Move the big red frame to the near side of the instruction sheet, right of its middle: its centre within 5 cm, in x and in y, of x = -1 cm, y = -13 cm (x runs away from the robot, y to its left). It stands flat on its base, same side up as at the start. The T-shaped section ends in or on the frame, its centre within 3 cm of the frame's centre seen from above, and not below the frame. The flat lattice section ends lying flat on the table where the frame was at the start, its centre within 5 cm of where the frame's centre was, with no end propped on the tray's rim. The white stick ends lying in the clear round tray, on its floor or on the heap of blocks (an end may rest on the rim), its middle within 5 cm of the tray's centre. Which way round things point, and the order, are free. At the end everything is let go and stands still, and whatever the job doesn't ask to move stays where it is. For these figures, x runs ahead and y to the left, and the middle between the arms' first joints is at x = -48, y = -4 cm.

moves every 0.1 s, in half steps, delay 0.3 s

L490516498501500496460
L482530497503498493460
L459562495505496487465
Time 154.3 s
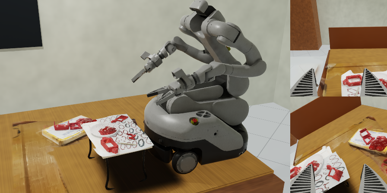C521 R477665757428564473497536593119e613629779 L508649629412535467466502594119e664619682

L443588491507494481491
L428604487509494478500
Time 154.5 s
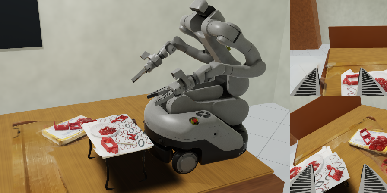C521 R477665757428564473497536593119e613629779 L507651629413537467466502594088e662621682

L420606485509494476500
L412606484512492475500
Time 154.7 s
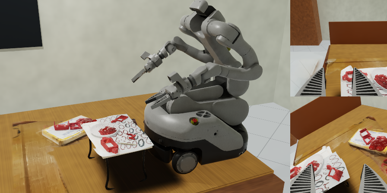C521 R477665757428564473497536593119e613629779 L503659629416543467464502593068e656627680

L406602482513492473500
L398594482515492472500
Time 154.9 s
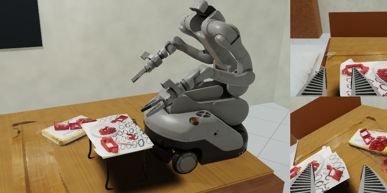C521 R477665757428564473497536593119e613629779 L497671629421551467463502593065e644635677

L393588483515490472500
L392576485517490472500
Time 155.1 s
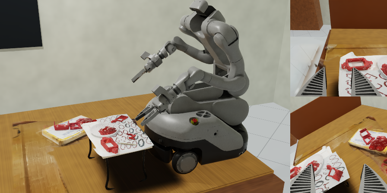C521 R477665757428564473497536593119e613629779 L489683627427561468461502592065e629642674

L396568486519490473500
L416540490513492482500
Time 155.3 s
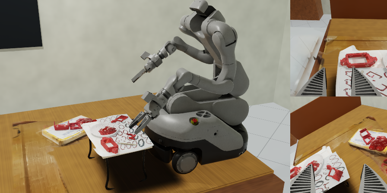C521 R477665757428564473497536593119e613629779 L480694626436570469458501591065e612646671

L438520496508496490500
L470506495e460486481
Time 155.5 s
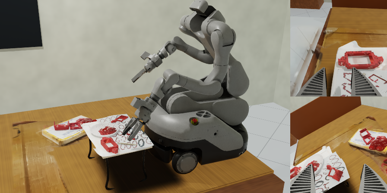C521 R477665757428564473497536593119e613629779 L471704625445579472455500589065e594646669

L489498496
L498498493
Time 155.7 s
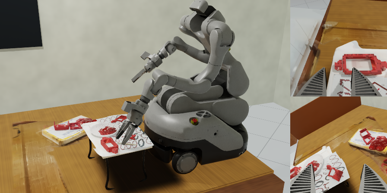C521 R477665757428564473497536593119e613629779 L464708624450583474453499588065e582643667

hold
hold
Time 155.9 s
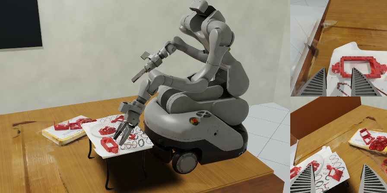C521 R477665757428564473497536593119e613629779 L462708624451584475452498588065e578642666

hold
hold
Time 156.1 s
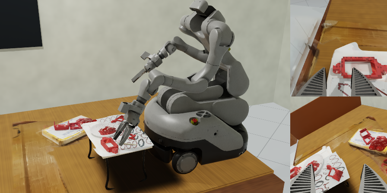C521 R477665757428564473497536593119e613629779 L462708624451584475452499588065e578642666

hold
L488508493502500494500
L475518488504502491500
L468528483506502489500
L470538482507500488500
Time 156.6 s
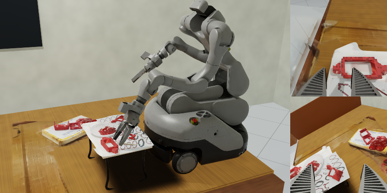C521 R477665757428564473497536593119e613629779 L461709623452584475452499588065e577642665

L478532490505500491500
L485520494504500495500
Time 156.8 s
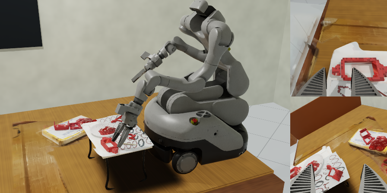C521 R477665757428564473497536593119e613629779 L459712622455586477453499588065e573639662

L495514496e493492478
L496510499e499496480
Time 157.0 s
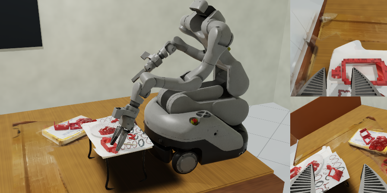C521 R477665757428564473497536593119e613629779 L457716621459589479453500588065e568637659

L504506491
L501502496
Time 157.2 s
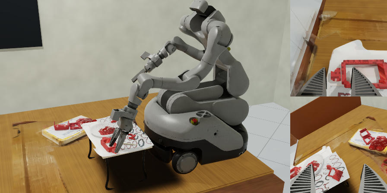C521 R477665757428564473497536593119e613629779 L456718621460590480453499588065e566635657

L500502500501500498460
L502502501501500498460
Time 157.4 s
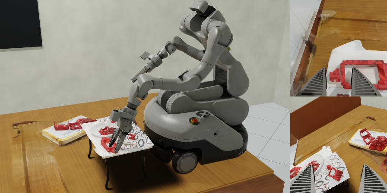C521 R477665757428564473497536593119e613629779 L455719621460590480453499588065e566635656

L500500500500500500460
L502500501500500500460
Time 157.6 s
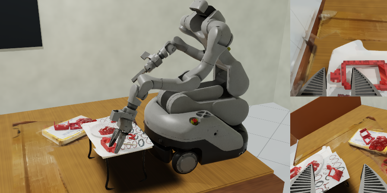C521 R477665757428564473497536593119e613629779 L456719621461590480453499588056e566635655

L502500501500500500460
L502500501500500500460
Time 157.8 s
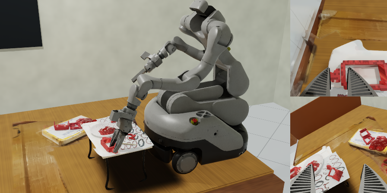C521 R477665757428564473497536593119e613629779 L455719621461590480453499588044e565635655

hold
hold
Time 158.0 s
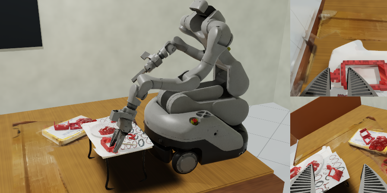C521 R477665757428564473497536593119e613629779 L455719621461590480453499588044e565635655

L500488500499500504490
L500476500498500506490
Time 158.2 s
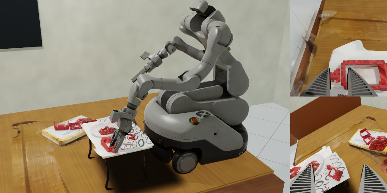C521 R477665757428564473497536593119e613629779 L455719620461590480453499588044e566635655

L499458502494500511490
L499444504492500514490
L503454503493500512490
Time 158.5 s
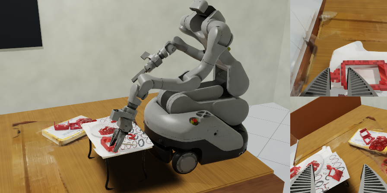C521 R477665757428564473497536593119e613629779 L456717620459589479453499588044e567636656

L506468502495500507490
L504486501e514506497
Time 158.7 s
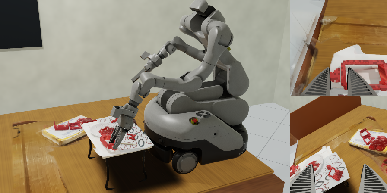C521 R477665757428564473497536593119e613629779 L455712620456587477453499588044e569637657

L502494501e507502492
L501500496
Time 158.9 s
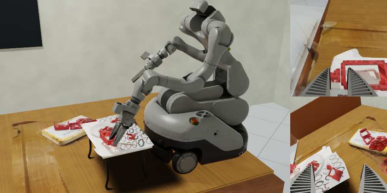C521 R477665757428564473497536593119e613629779 L455707620452584475453499588044e572639659

hold
hold
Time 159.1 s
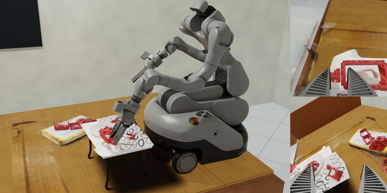C521 R477665757428564473497536593119e613629779 L455706621452584475453499588044e573639659

hold
L503498516500506500490
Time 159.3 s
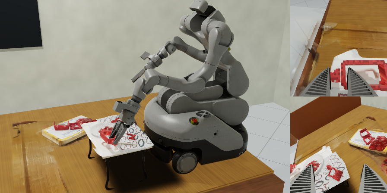C521 R477665757428564473497536593119e613629779 L455706620452584475453499588044e573639659

L505498532500512500490
L513498567501524498490
L518498594501532498490
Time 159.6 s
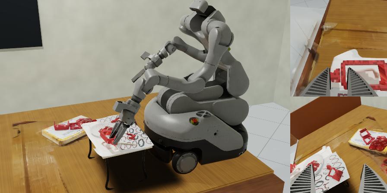C521 R477665757428564473497536593119e613629779 L455706621452584475453499588044e573639658

L529498603500536496490
L535500599498540495490
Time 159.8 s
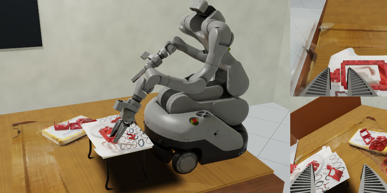C521 R477665757428564473497536593119e613629779 L455705626450584478459499591044e575640657

L532502602495542496490
L529504605494542498490
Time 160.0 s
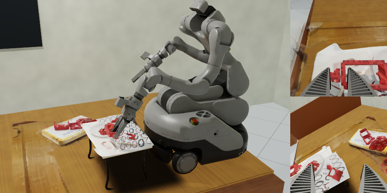C521 R477665757428564473497536593119e613629779 L456705640448584487471497596044e579639652

L525506614497542497490
L521508619499544497490
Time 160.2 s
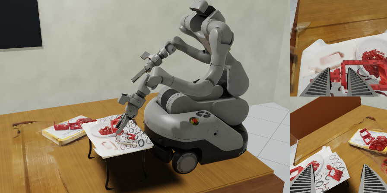C521 R477665757428564473497536593119e613629779 L459705652448585495486497599044e581638645

L513516601499538497490
L507524584498532495490
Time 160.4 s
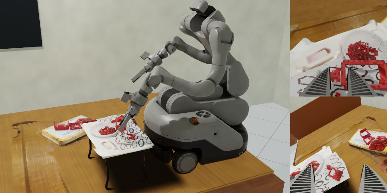C521 R477665757428564473497536593119e613629779 L463706664449586502501499600044e582636641

L500534545496518494490e452466473
L492536516498508495490e456466475
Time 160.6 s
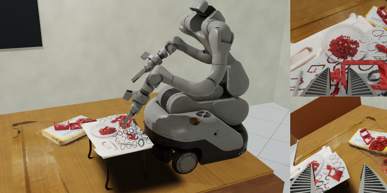C521 R477665757428564473497536593119e613629779 L466708678451587510517498599044e580634638

L485528484
L488518491497500497490
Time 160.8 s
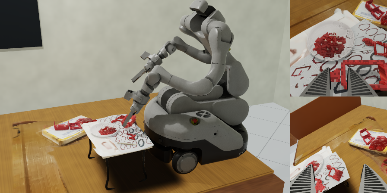C521 R477665757428564473497536593119e613629779 L468712687455588515527498596044e576632637

L493514495
L494508500e480480486
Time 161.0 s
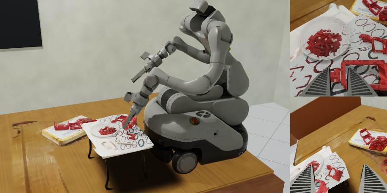C521 R477665757428564473497536593119e613629779 L468716688457589515529498596044e572629634

L494502500500500500519e487482484
L492496488500498500519
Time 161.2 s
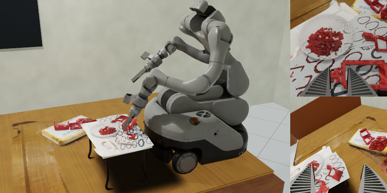C521 R477665757428564473497536593119e613629779 L467718687458590514529499596044e571628634

L494498493500498500519
L497498497499500502505
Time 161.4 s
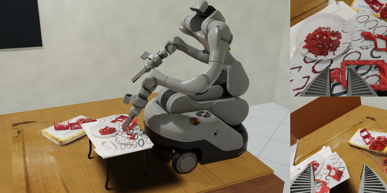C521 R477665757428564473497536593119e613629779 L467719688458590514529498596044e570627633

L497498497
L496496499
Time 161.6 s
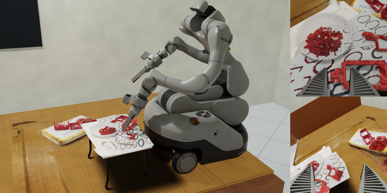C521 R477665757428564473497536593119e613629779 L467719687458590514529498596059e569626633

hold
hold
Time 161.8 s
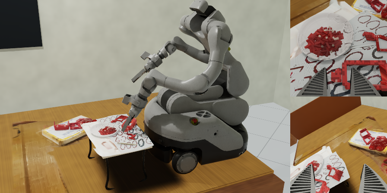C521 R477665757428564473497536593119e613629779 L467719687458590514528499596061e569626633

hold
hold
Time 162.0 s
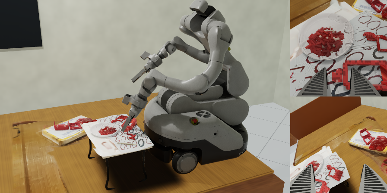C521 R477665757428564473497536593119e613629779 L467719687458590514529499596061e569626632

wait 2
L500482500501500503500
L500464500502500507500
L508450484502498511500
L516444470504498512500e547482449
L527466429502494507471e553466433
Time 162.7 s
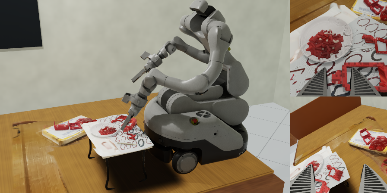C521 R477665757428564473497536593119e613629779 L466715687456589514529499596061e570626632

L528486387499492504471
L534504361497490501487
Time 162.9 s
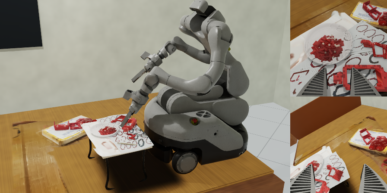C521 R477665757428564473497536593119e613629779 L466709686452586516528498596061e574626629

L542514356499490497500
L543520358497488497500
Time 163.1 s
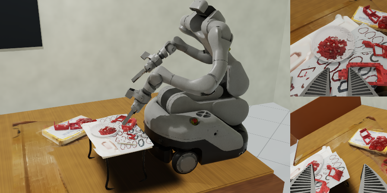C521 R477665757428564473497536593119e613629779 L468706679449585516527498596037e579623622

L539522365496490499500
L533520403499494497500
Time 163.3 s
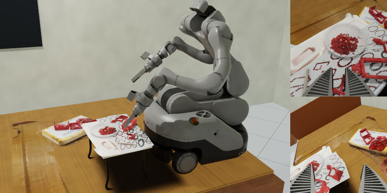C521 R477665757428564473497536593119e613629779 L471706666449585514524498597031e585618616

L523516428499494497500
L512508464
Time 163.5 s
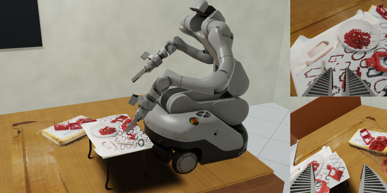C521 R477665757428564473497536593119e613629779 L474707653448585512520499598031e591613611

L506504483
L502502494
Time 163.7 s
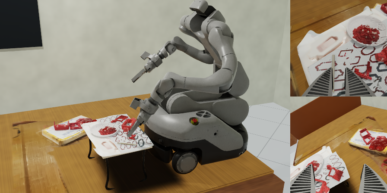C521 R477665757428564473497536593119e613629779 L477709645449585511519499598031e594610609

L501502496
L501502496
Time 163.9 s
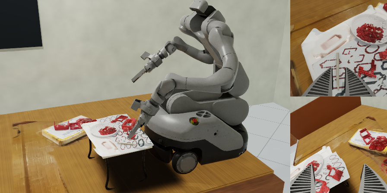C521 R477665757428564473497536593119e613629779 L478709642449585510518499598031e595609608

L501502496
L501502496
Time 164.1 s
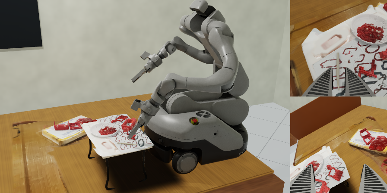C521 R477665757428564473497536593119e613629779 L478709642449585510518499598031e596609608

hold
hold
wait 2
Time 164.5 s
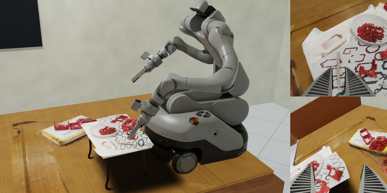C521 R477665757428564473497536593119e613629779 L478709641449585510517499598031e596609608

R496514494503492499460 L489512500499500497500
R493528489503486497460 L480524501498500493500
R484558475509470493477 L472532506499500491500
R477580464514456492500e408536630 L468534505499500491500
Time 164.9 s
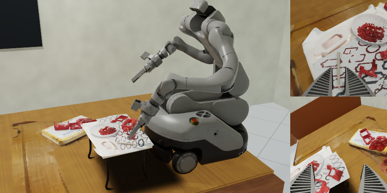C521 R477666757428564473497535593110e612630780 L478710641449586510517499599031e595609608

R469590458519446494500e392518666 L477528504498500493500
R467598462523442496500 L486518503500500496500
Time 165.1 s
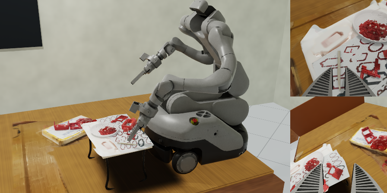C521 R476670755431566470491534594075e609632784 L477714641452587509517499599031e591610609

R465590463526440499500 L494512504
R460582465525442503500 L497510503499502497500
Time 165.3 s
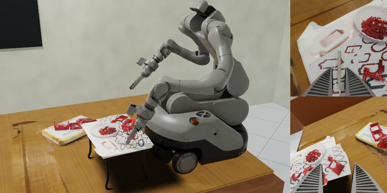C521 R475679751439570462477530592076e599636796 L474717641455589509517499599031e587612611

R458570465525442507500e356456597 L497504503
R456562468524442509500e353450577 L497498501
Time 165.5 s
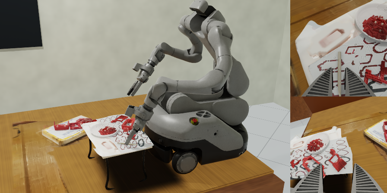C521 R473689747449574456458524588076e588635810 L474719641456589509516498599031e584612612

R452548475523444513500 L499498502500500500469
R450538474520448514500 L499500502500500500469
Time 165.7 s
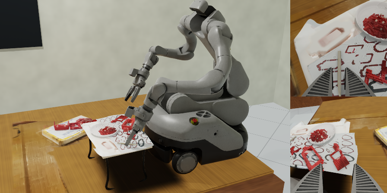C521 R471698742459577452441518579076e575633820 L473720641457590509517498599031e584613612

R454520480514464514500 L499500502500500500488e493490495
R457504488508478512500 L499500502500500500493e491488495
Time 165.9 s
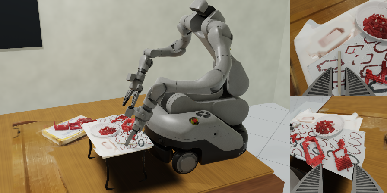C521 R470706739468580450426511566076e562628827 L473720641457590509517498599022e583613612

R478500491502488507500 L498486495499500502493
R484494496 L498474495500500506493
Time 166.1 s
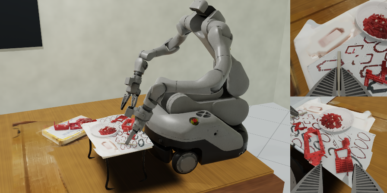C521 R467711737473583450415504553076e552625829 L473720642457590509517498599008e583612612

R494498500 L500456500501500509493
L506446502502500511493
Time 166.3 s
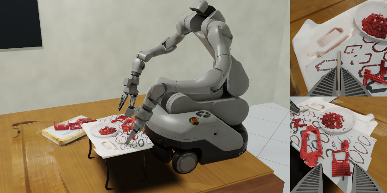C521 R464711736474583450412501547076e547624829 L473720642457590509517498598008e583611611

L506456502501500509493
L510472502502500507493
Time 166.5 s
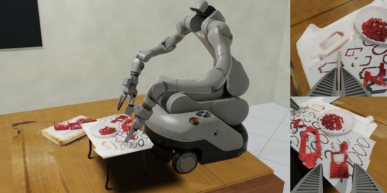C521 R463711736474582450411500546076e547623829 L472716641454588509517499598008e585610610

L507488505
L507500505
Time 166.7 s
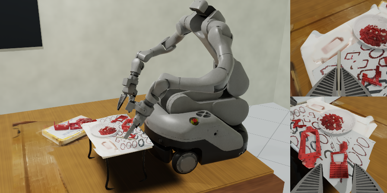C521 R463711736474582450411500546076e547623829 L472710641450586509517499598008e588609609

L504504506
L502502505
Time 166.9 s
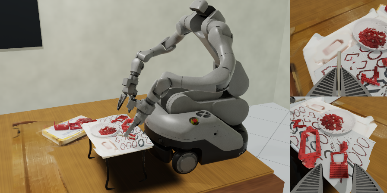C521 R463711736474582450411500546076e547623829 L472707641448585510517499598008e590608608

L502502505
L503502503
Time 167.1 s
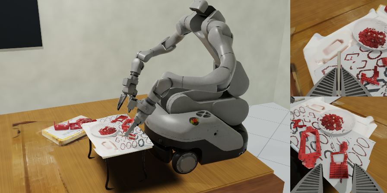C521 R463711736474582450411500546076e547623829 L473707641448585510517499598008e591608608

hold
hold
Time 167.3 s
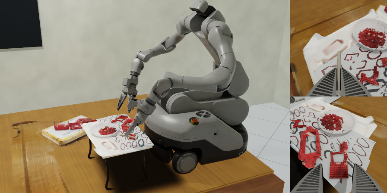C521 R463711736474582450411500546076e547623829 L473707641448585510517499598008e591608608

hold
hold
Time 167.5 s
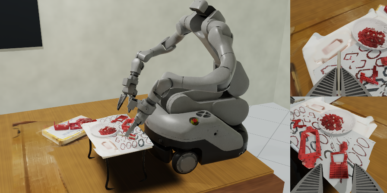C521 R463711736474582450411500546076e547623829 L473708642448585510517499598008e591608608

hold
R497512497503500497500 L489498513
R493526491506500496500 L478498524
R486534492508500497500 L457496552
R486536492508500497500 L438494573501500498493
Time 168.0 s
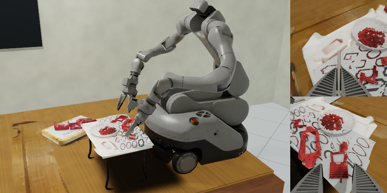C521 R463712735474583450411500546076e546624829 L473707642448585510517499599008e591608608

R489528496 L418488597
R491518496503502499500 L409486604
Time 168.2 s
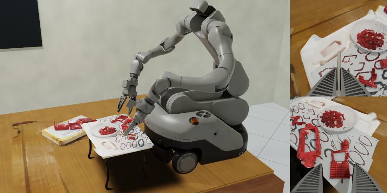C521 R463715735476584452411500546076e544625826 L470707645448585510517499599008e588609609

R496514499 L407490610502502501493
R498510499503500499500 L407492610
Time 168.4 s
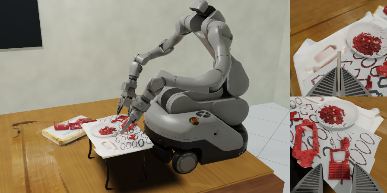C521 R462719734477586454411500545076e542627824 L464707652449586509517499599008e581613614

R499506502 L413500600499502497493
L418508591
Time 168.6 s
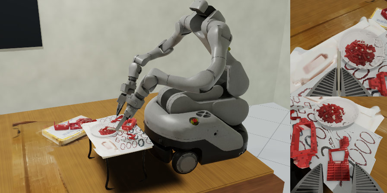C521 R462721734477586455411500546076e542627823 L456707662449586510517499599008e571616620

R501502503500500500460 L440516563500500494493
R501502503500500500460 L463524541501500492493
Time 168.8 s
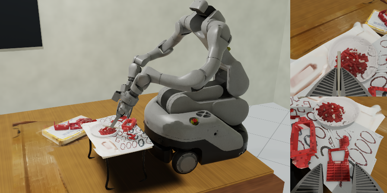C521 R461721734477586455411500545076e541628822 L447707672450586510517499598008e561616627

R502502501500500500460 L482524519498500493493
R502502501500500500460 L492520510498502493493
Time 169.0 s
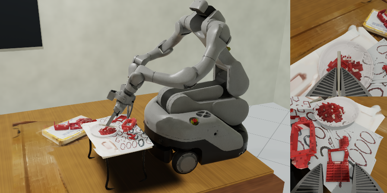C521 R461721734477586455411500545067e541628822 L441709679452587509518499598008e552615634

R502490501497500501460 L497514503e479480511
R502476501497500501460 L496508500
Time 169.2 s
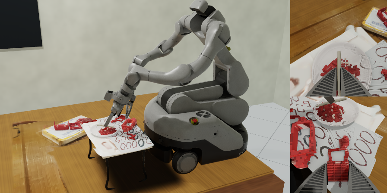C521 R461721734477587455411500545053e541628822 L438712682454588509517499598008e547612639

R503454499492500503490 L496502499501498498521
R502442501492500505490 L501502498501498498521
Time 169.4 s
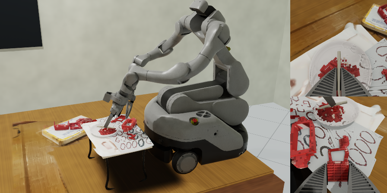C521 R461721734477586455411500545053e541628822 L438714683456590509518499598008e545611641

R506456500492500503490 L500500504500500500518
R509468499
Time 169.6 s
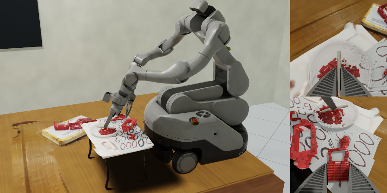C521 R461718734476585454411500546053e542627824 L437715683457590509518499598009e543610641

R504484500
R502496501 L502504501
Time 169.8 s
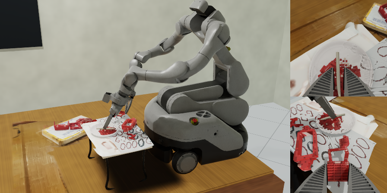C521 R460712734474584451411499546053e543625826 L437715683457590509518499598026e543609641

hold
hold
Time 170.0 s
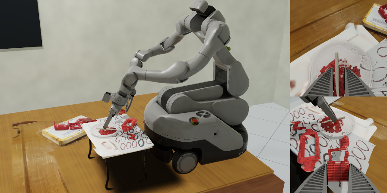C521 R461709733474583450411500546053e544624827 L437715683457590508518499598027e543609641

hold
hold
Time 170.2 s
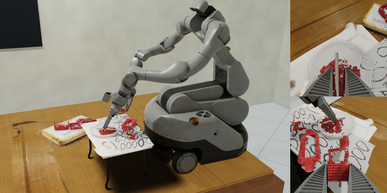C521 R461709734474583450411500546053e544624828 L437715683457590508518499598027e543610641

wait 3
L500484500503500503500
L500468500503500508500
L513460483502498511500
L527460469499498513500
L552470436499494508540
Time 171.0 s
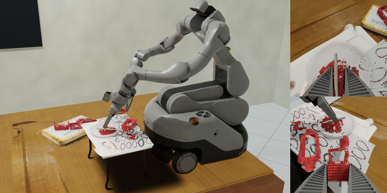C521 R461709734474583450411500546053e544624828 L437713684455589510518498598027e545610640

L569480413500490504540
R499498485 L583494395499488502536
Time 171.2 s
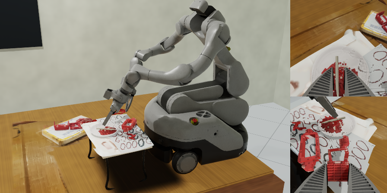C521 R461709734474583450411500546053e544624828 L437708682451586510517499598027e549613636

R499498468 L589502390497488501517
R495492430 L589504389498488499508
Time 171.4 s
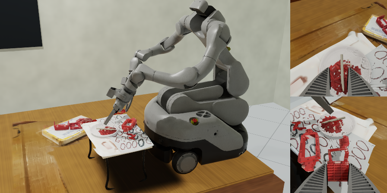C521 R461709734474583450411500546053e544624827 L442704676447585509515498599054e557616630

R488488403499502502490 L589502389498488499500
R480480377 L589502389498488499500
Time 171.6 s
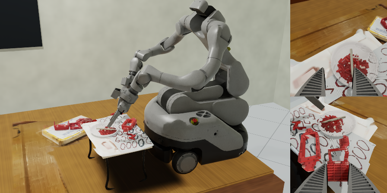C521 R462710732475583451411500546053e543625826 L449702666446584507511498599075e567617624

R479478364497504503490 L590502393498488499500
R477480357497504503490 L589502395501488498500
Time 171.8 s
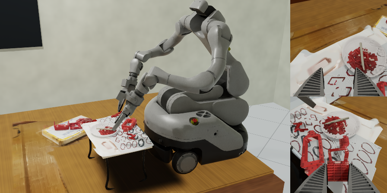C521 R463711726475584451411501546053e541628821 L457702655445584505506499600079e577617618

R480482355 L591502396501490498500
R480484355497502503490 L592502394498490499500
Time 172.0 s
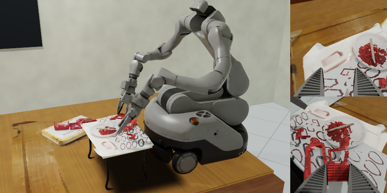C521 R462710714475584452412500547053e538633812 L464701644444583502502499600079e587614613

R479486357497504503490 L592504394498488499500
R486490356 L587506407499490497500
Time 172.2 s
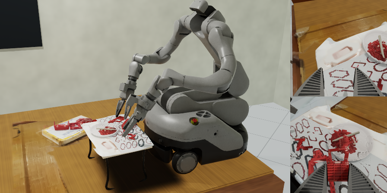C521 R461710701474584452412500548053e535637800 L472700633444583500497498600079e596610609

R488492356497502501490e468486381 L581508415500492496500
R488496358498504499490e468474383 L561508442499494497500e548468499
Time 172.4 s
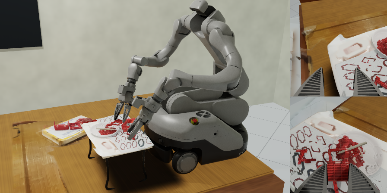C521 R460710688473583452413500549053e532639788 L479699622443582497493499600079e605604606

R480494355 L545510461e536490505
R483506370499502502490 L530514490
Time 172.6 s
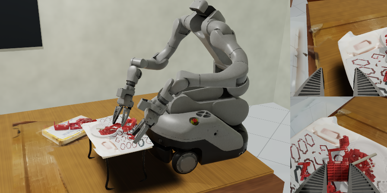C521 R459710675473583452413500550053e530639776 L486698613443582495490499599079e612598604

R486516385502502501490 L517510500
R490526426503502499490 L504502500
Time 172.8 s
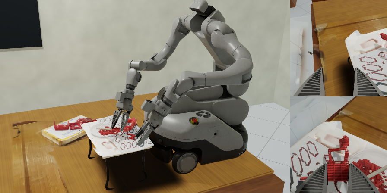C521 R459712662473584453414500551053e528637765 L491698607443582493488500599079e616594604

R492526454503500499490
R494524481504500500490
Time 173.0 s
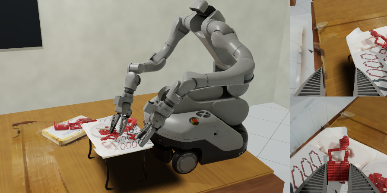C521 R458714651472584454414500552053e526633754 L493699606444582494487499599079e618594604

R494516487503500499490 Le504514506
R495508492 Le504516506
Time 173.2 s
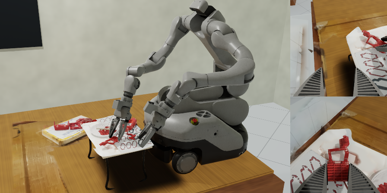C521 R457718645473585455415500552053e526629747 L494699606444583494487499599079e618594604

R494504493 L502504505
R495500496501498503521
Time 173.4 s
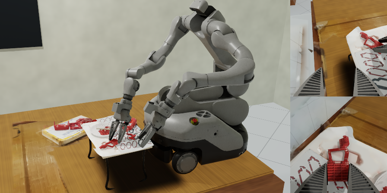C521 R457721644474586457415500552053e526627744 L494699606444583493488499599079e618595605

R497498497502498501521
R497498497500500500520
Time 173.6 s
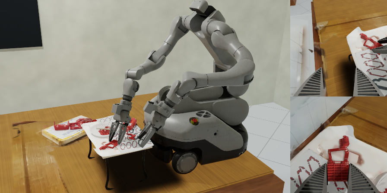C521 R457722643474587457415501553053e525627742 L494699606444583494488499599079e618596605

R499498497500500500504
R499498497
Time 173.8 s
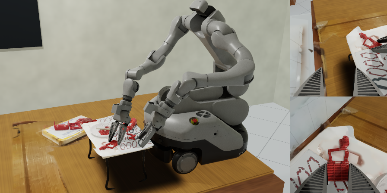C521 R457722643474587457415500552061e525626742 L494699606444583494488499599079e618596605

hold
hold
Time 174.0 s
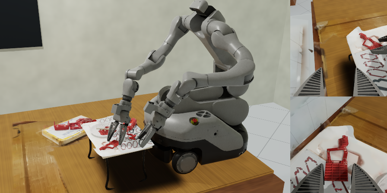C521 R457722643474587458415500552071e525626742 L494699606444583494488499599079e618596605

R496498499
hold
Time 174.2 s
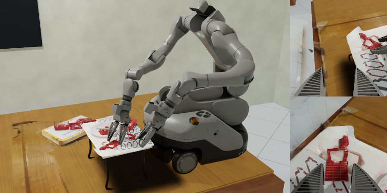C521 R457722643474587457415500552071e525626742 L494699606444583494488499599079e618596605

hold
hold
hold
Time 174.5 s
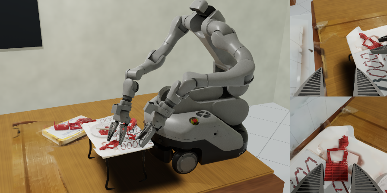C521 R457722643474587458415500552071e525626741 L494699606444583494488499599079e618596605

R500482500
R500466500
R507448509
R518436515
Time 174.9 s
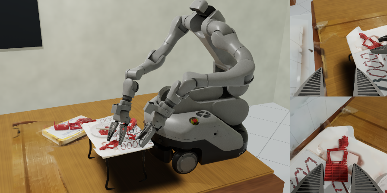C521 R457721643474587457415500552071e525626741 L494699606444583494488499599079e618596605

R539454532503498497461
R557478547506496496461
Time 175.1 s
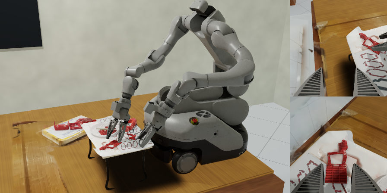C521 R456716642473586457415500552071e524626742 L494699606444583494488499599079e618596605

R584506572507494494479
R600520585507494494505e531552580
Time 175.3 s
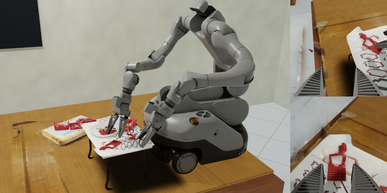C521 R457709644473586457415499552063e525627744 L494699606444583494488499599079e618596605

R604532591508494495500
R589532592510496497500
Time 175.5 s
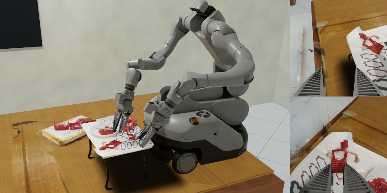C521 R463706648475587458414499551029e527630748 L494699606444583494488499599079e618596605

R564526569508496497500
R545520549507496498500e504512544
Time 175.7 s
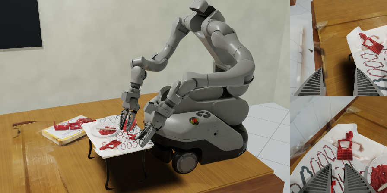C521 R473707655477588458413501549031e530635756 L494699606444583494488499599079e618596605

R522512526
R509508510
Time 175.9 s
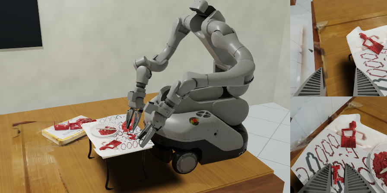C521 R481709663479589460412500548032e531638763 L494699606444583494488499599079e618596605

R506504502
R506504502
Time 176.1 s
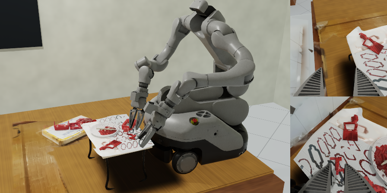C521 R484711667479590462412500547032e531639767 L494699606444583494488499599079e618596605

R506504502
R506504502
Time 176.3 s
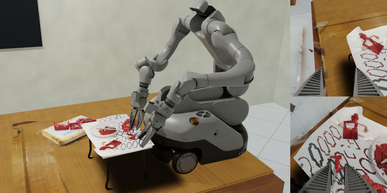C521 R485711667479590462412499547032e531639767 L494699606444583494488499599079e618596605

R506504502
R504502501
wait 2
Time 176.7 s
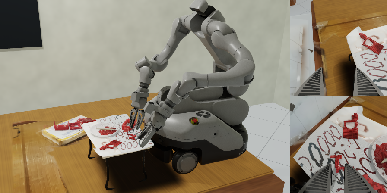C521 R485711667479590462412499547032e531639767 L494699606444583494488499599079e618596605

hold
R497512490501500498500
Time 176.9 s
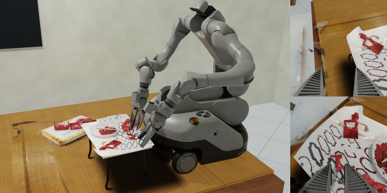C521 R485711668480590462412500547032e531639767 L494699606444583494488499599079e618596605

R493524480503502497500
R481532476507502498500
R483534472508500497500e456472468
R484526481e454474485
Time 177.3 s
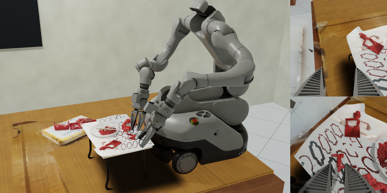C521 R486714667481591463412500547032e531639766 L494699606444583494488499599079e618596605

R471512493504502501500
R483510500
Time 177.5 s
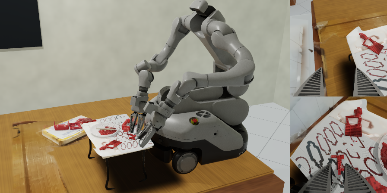C521 R486718665483592466411501547032e529637763 L494699606444583494488499599079e618596605

R493506495
R493502495e476488508
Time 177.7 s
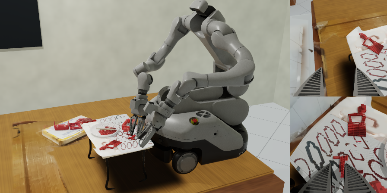C521 R485721663483593467412500547032e525635762 L494699606444583494488499599079e618596605

R494500498e470486510
R491498501500502500468
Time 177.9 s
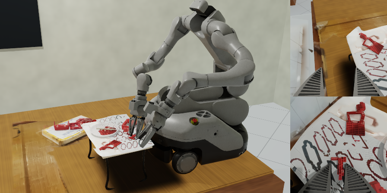C521 R484722663483593468412500547032e524634761 L494699606444583494488499599079e618596605

R493500502500502500468
R497500503500500500485
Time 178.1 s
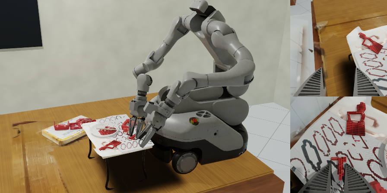C521 R484722663483593468412500547032e523633762 L494699606444583494488499599079e618596605

R497500501500500500487e480488507
R497488501499500502487e478488513
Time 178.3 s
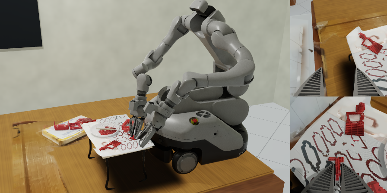C521 R484722663483593468412500547014e521633763 L494699606444583494488499599079e618596605

R496474500497500501487
R494452500494500504490
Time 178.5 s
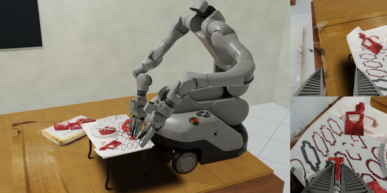C521 R484722663483593468412500547014e521632763 L494699606444583494488499599079e618596605

R492436499490500505490
R499450502492500503490
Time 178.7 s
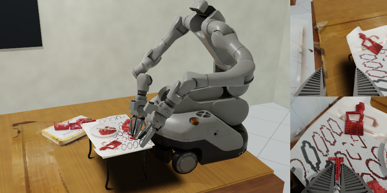C521 R484721663483593468412500547014e519632765 L494699606444583494488499599079e618596605

R502468505495500502490
R504484501e487492517
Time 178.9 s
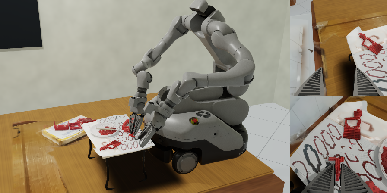C521 R483715662481592465412500547014e518631766 L494699606444583494488499599079e618596605

R501496503e485492511
R489492500
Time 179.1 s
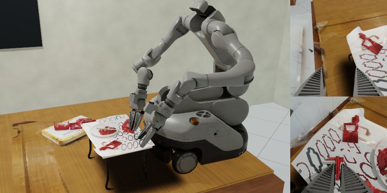C521 R483711662480591463412500547014e518632769 L494699606444583494488499599079e618596605

R493492497
R497496497
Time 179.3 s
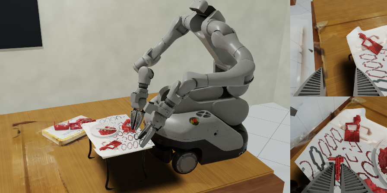C521 R485711663481591462412501547014e517631770 L494699606444583494488499599079e618596605

R497496497
R497496497
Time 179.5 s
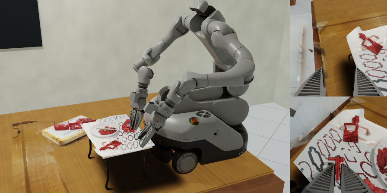C521 R484710663480590462412501547014e516631771 L494699606444583494488499599079e618596605

R498498499
hold
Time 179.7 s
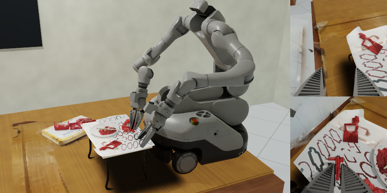C521 R484710663480590462412500547014e516631771 L494699606444583494488499599079e618596605

hold
hold
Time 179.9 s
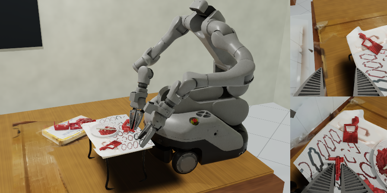C521 R483710663480590462412500547014e516631771 L494699606444583494488499599079e618596605

R497498514500498500490
R494496528500496500490
R487494563502492501490
R480492591502488501490
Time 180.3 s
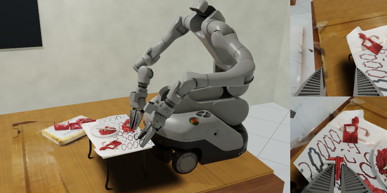C521 R483710663480590462412500547014e516631771 L494699606444583494488499599079e618596605

R480494619504486501490e470460619
R485494635504486501490e477448633
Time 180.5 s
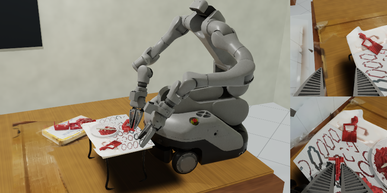C521 R483709666481590461411501545014e515630775 L494699606444583494488499599079e618596605

R488498622504488501490
R494510607506490500490
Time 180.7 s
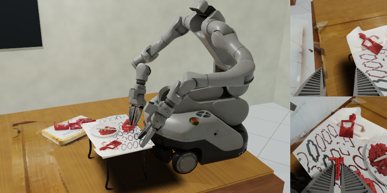C521 R482708675483590460409501541014e513628784 L494699606444583494488499599079e618596605

R502526569507494498490
R500536540509496499490
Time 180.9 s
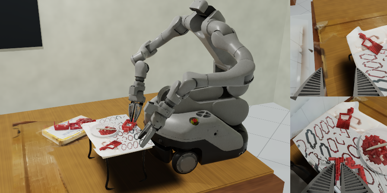C521 R481707687485591460407501536014e511623796 L494699606444583494488499599079e618596605

R503532516507498498490
R500524506
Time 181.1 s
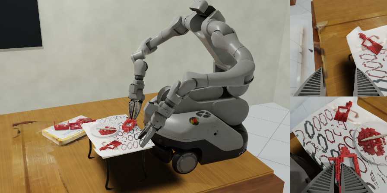C521 R481709696487591461406500533014e511620803 L494699606444583494488499599079e618596605

R500518504504500500490e488492493
R501514503e486490492
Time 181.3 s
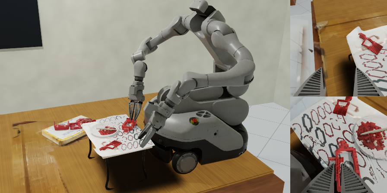C521 R481712699488592464405500532014e511620804 L494699606444583494488499599079e618596605

R489498496500500500516
R494498498500500500516
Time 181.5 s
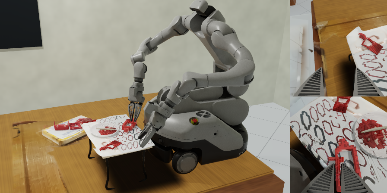C521 R482714700488593465405500532014e511620804 L494699606444583494488499599079e618596605

R498500499500500500515
hold
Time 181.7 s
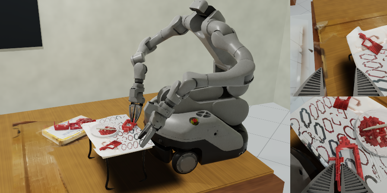C521 R482715700489593466405500532014e510619803 L494699606444583494488499599079e618596605

hold
hold
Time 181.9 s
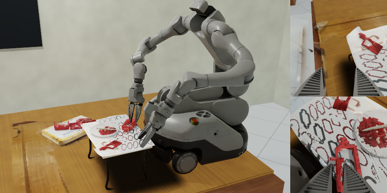C521 R481715700489593466405500532027e509619803 L494699606444583494488499599079e618596605

hold
hold
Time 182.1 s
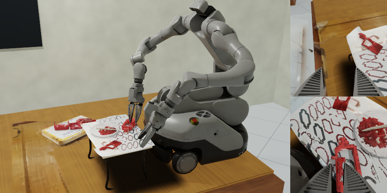C521 R481715700489593466405500532028e509619803 L494699606444583494488499599079e618596605

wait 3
R500482500495500502500
R498464499490500503500
R482444508485500505500
R468434518483500506500
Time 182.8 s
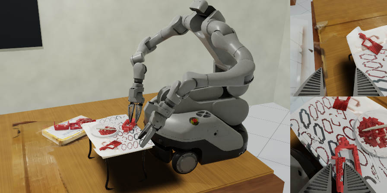C521 R482715700488593465405500532028e510618804 L494699606444583494488499599079e618596605

R450442537487502506540
R441456548492502503540
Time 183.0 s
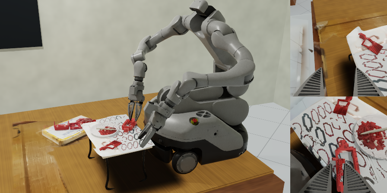C521 R481710700487591461405500532028e510617807 L494699606444583494488499599079e618596605

R462458565494502504535
R488454577494502504516
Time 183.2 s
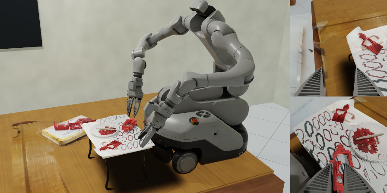C521 R478704701486589456405501531037e511613813 L494699606444583494488499599079e618596605

R508468569497500503508
R512480554
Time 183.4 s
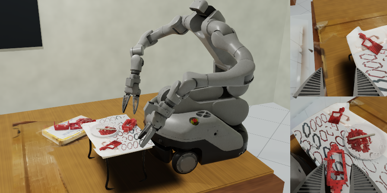C521 R473700706485587454405501532068e512608819 L494699606444583494488499599079e618596605

R508490529
R502496511e515498512
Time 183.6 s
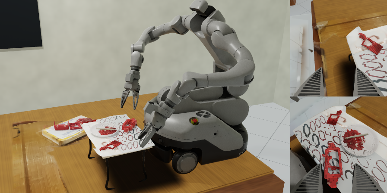C521 R473696713484586452405500532079e515603826 L494699606444583494488499599079e618596605

Re509506504
R511508504
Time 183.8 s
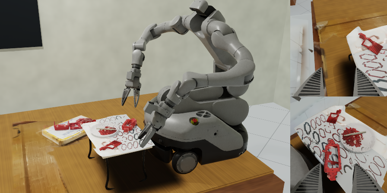C521 R474694717484586452405500532079e518599830 L494699606444583494488499599079e618596605

R507506505
hold
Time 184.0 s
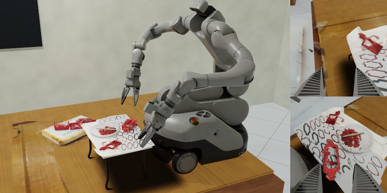C521 R473693717483586451405499532079e518599831 L494699606444583494488499599079e618596605

hold
hold
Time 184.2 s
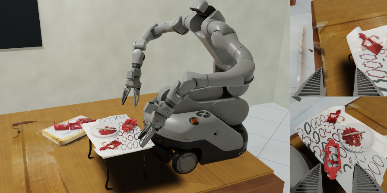C521 R474694718483586451405500532079e519599831 L494699606444583494488499599079e618596605

hold
hold
hold
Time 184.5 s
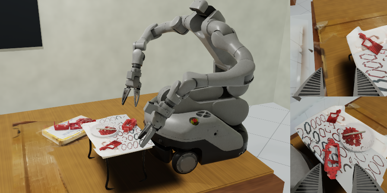C521 R474694718484586452405500532079e519599831 L494699606444583494488499599079e618596605

hold
hold
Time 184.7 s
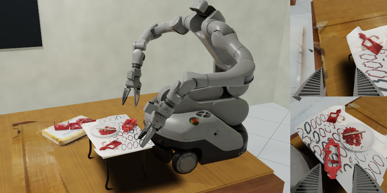C521 R474694718484586452405500532079e519599831 L494699606444583494488499599079e618596605

hold
hold
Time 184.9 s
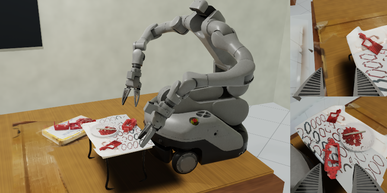C521 R474694718484586452405500532079e519599831 L494699606444583494488499599079e618596605

hold
hold
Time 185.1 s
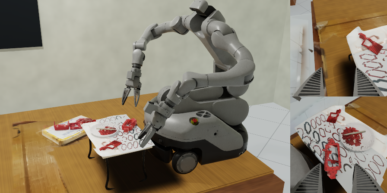C521 R474694718484586452405500532079e519599831 L494699606444583494488499599079e618596605

done
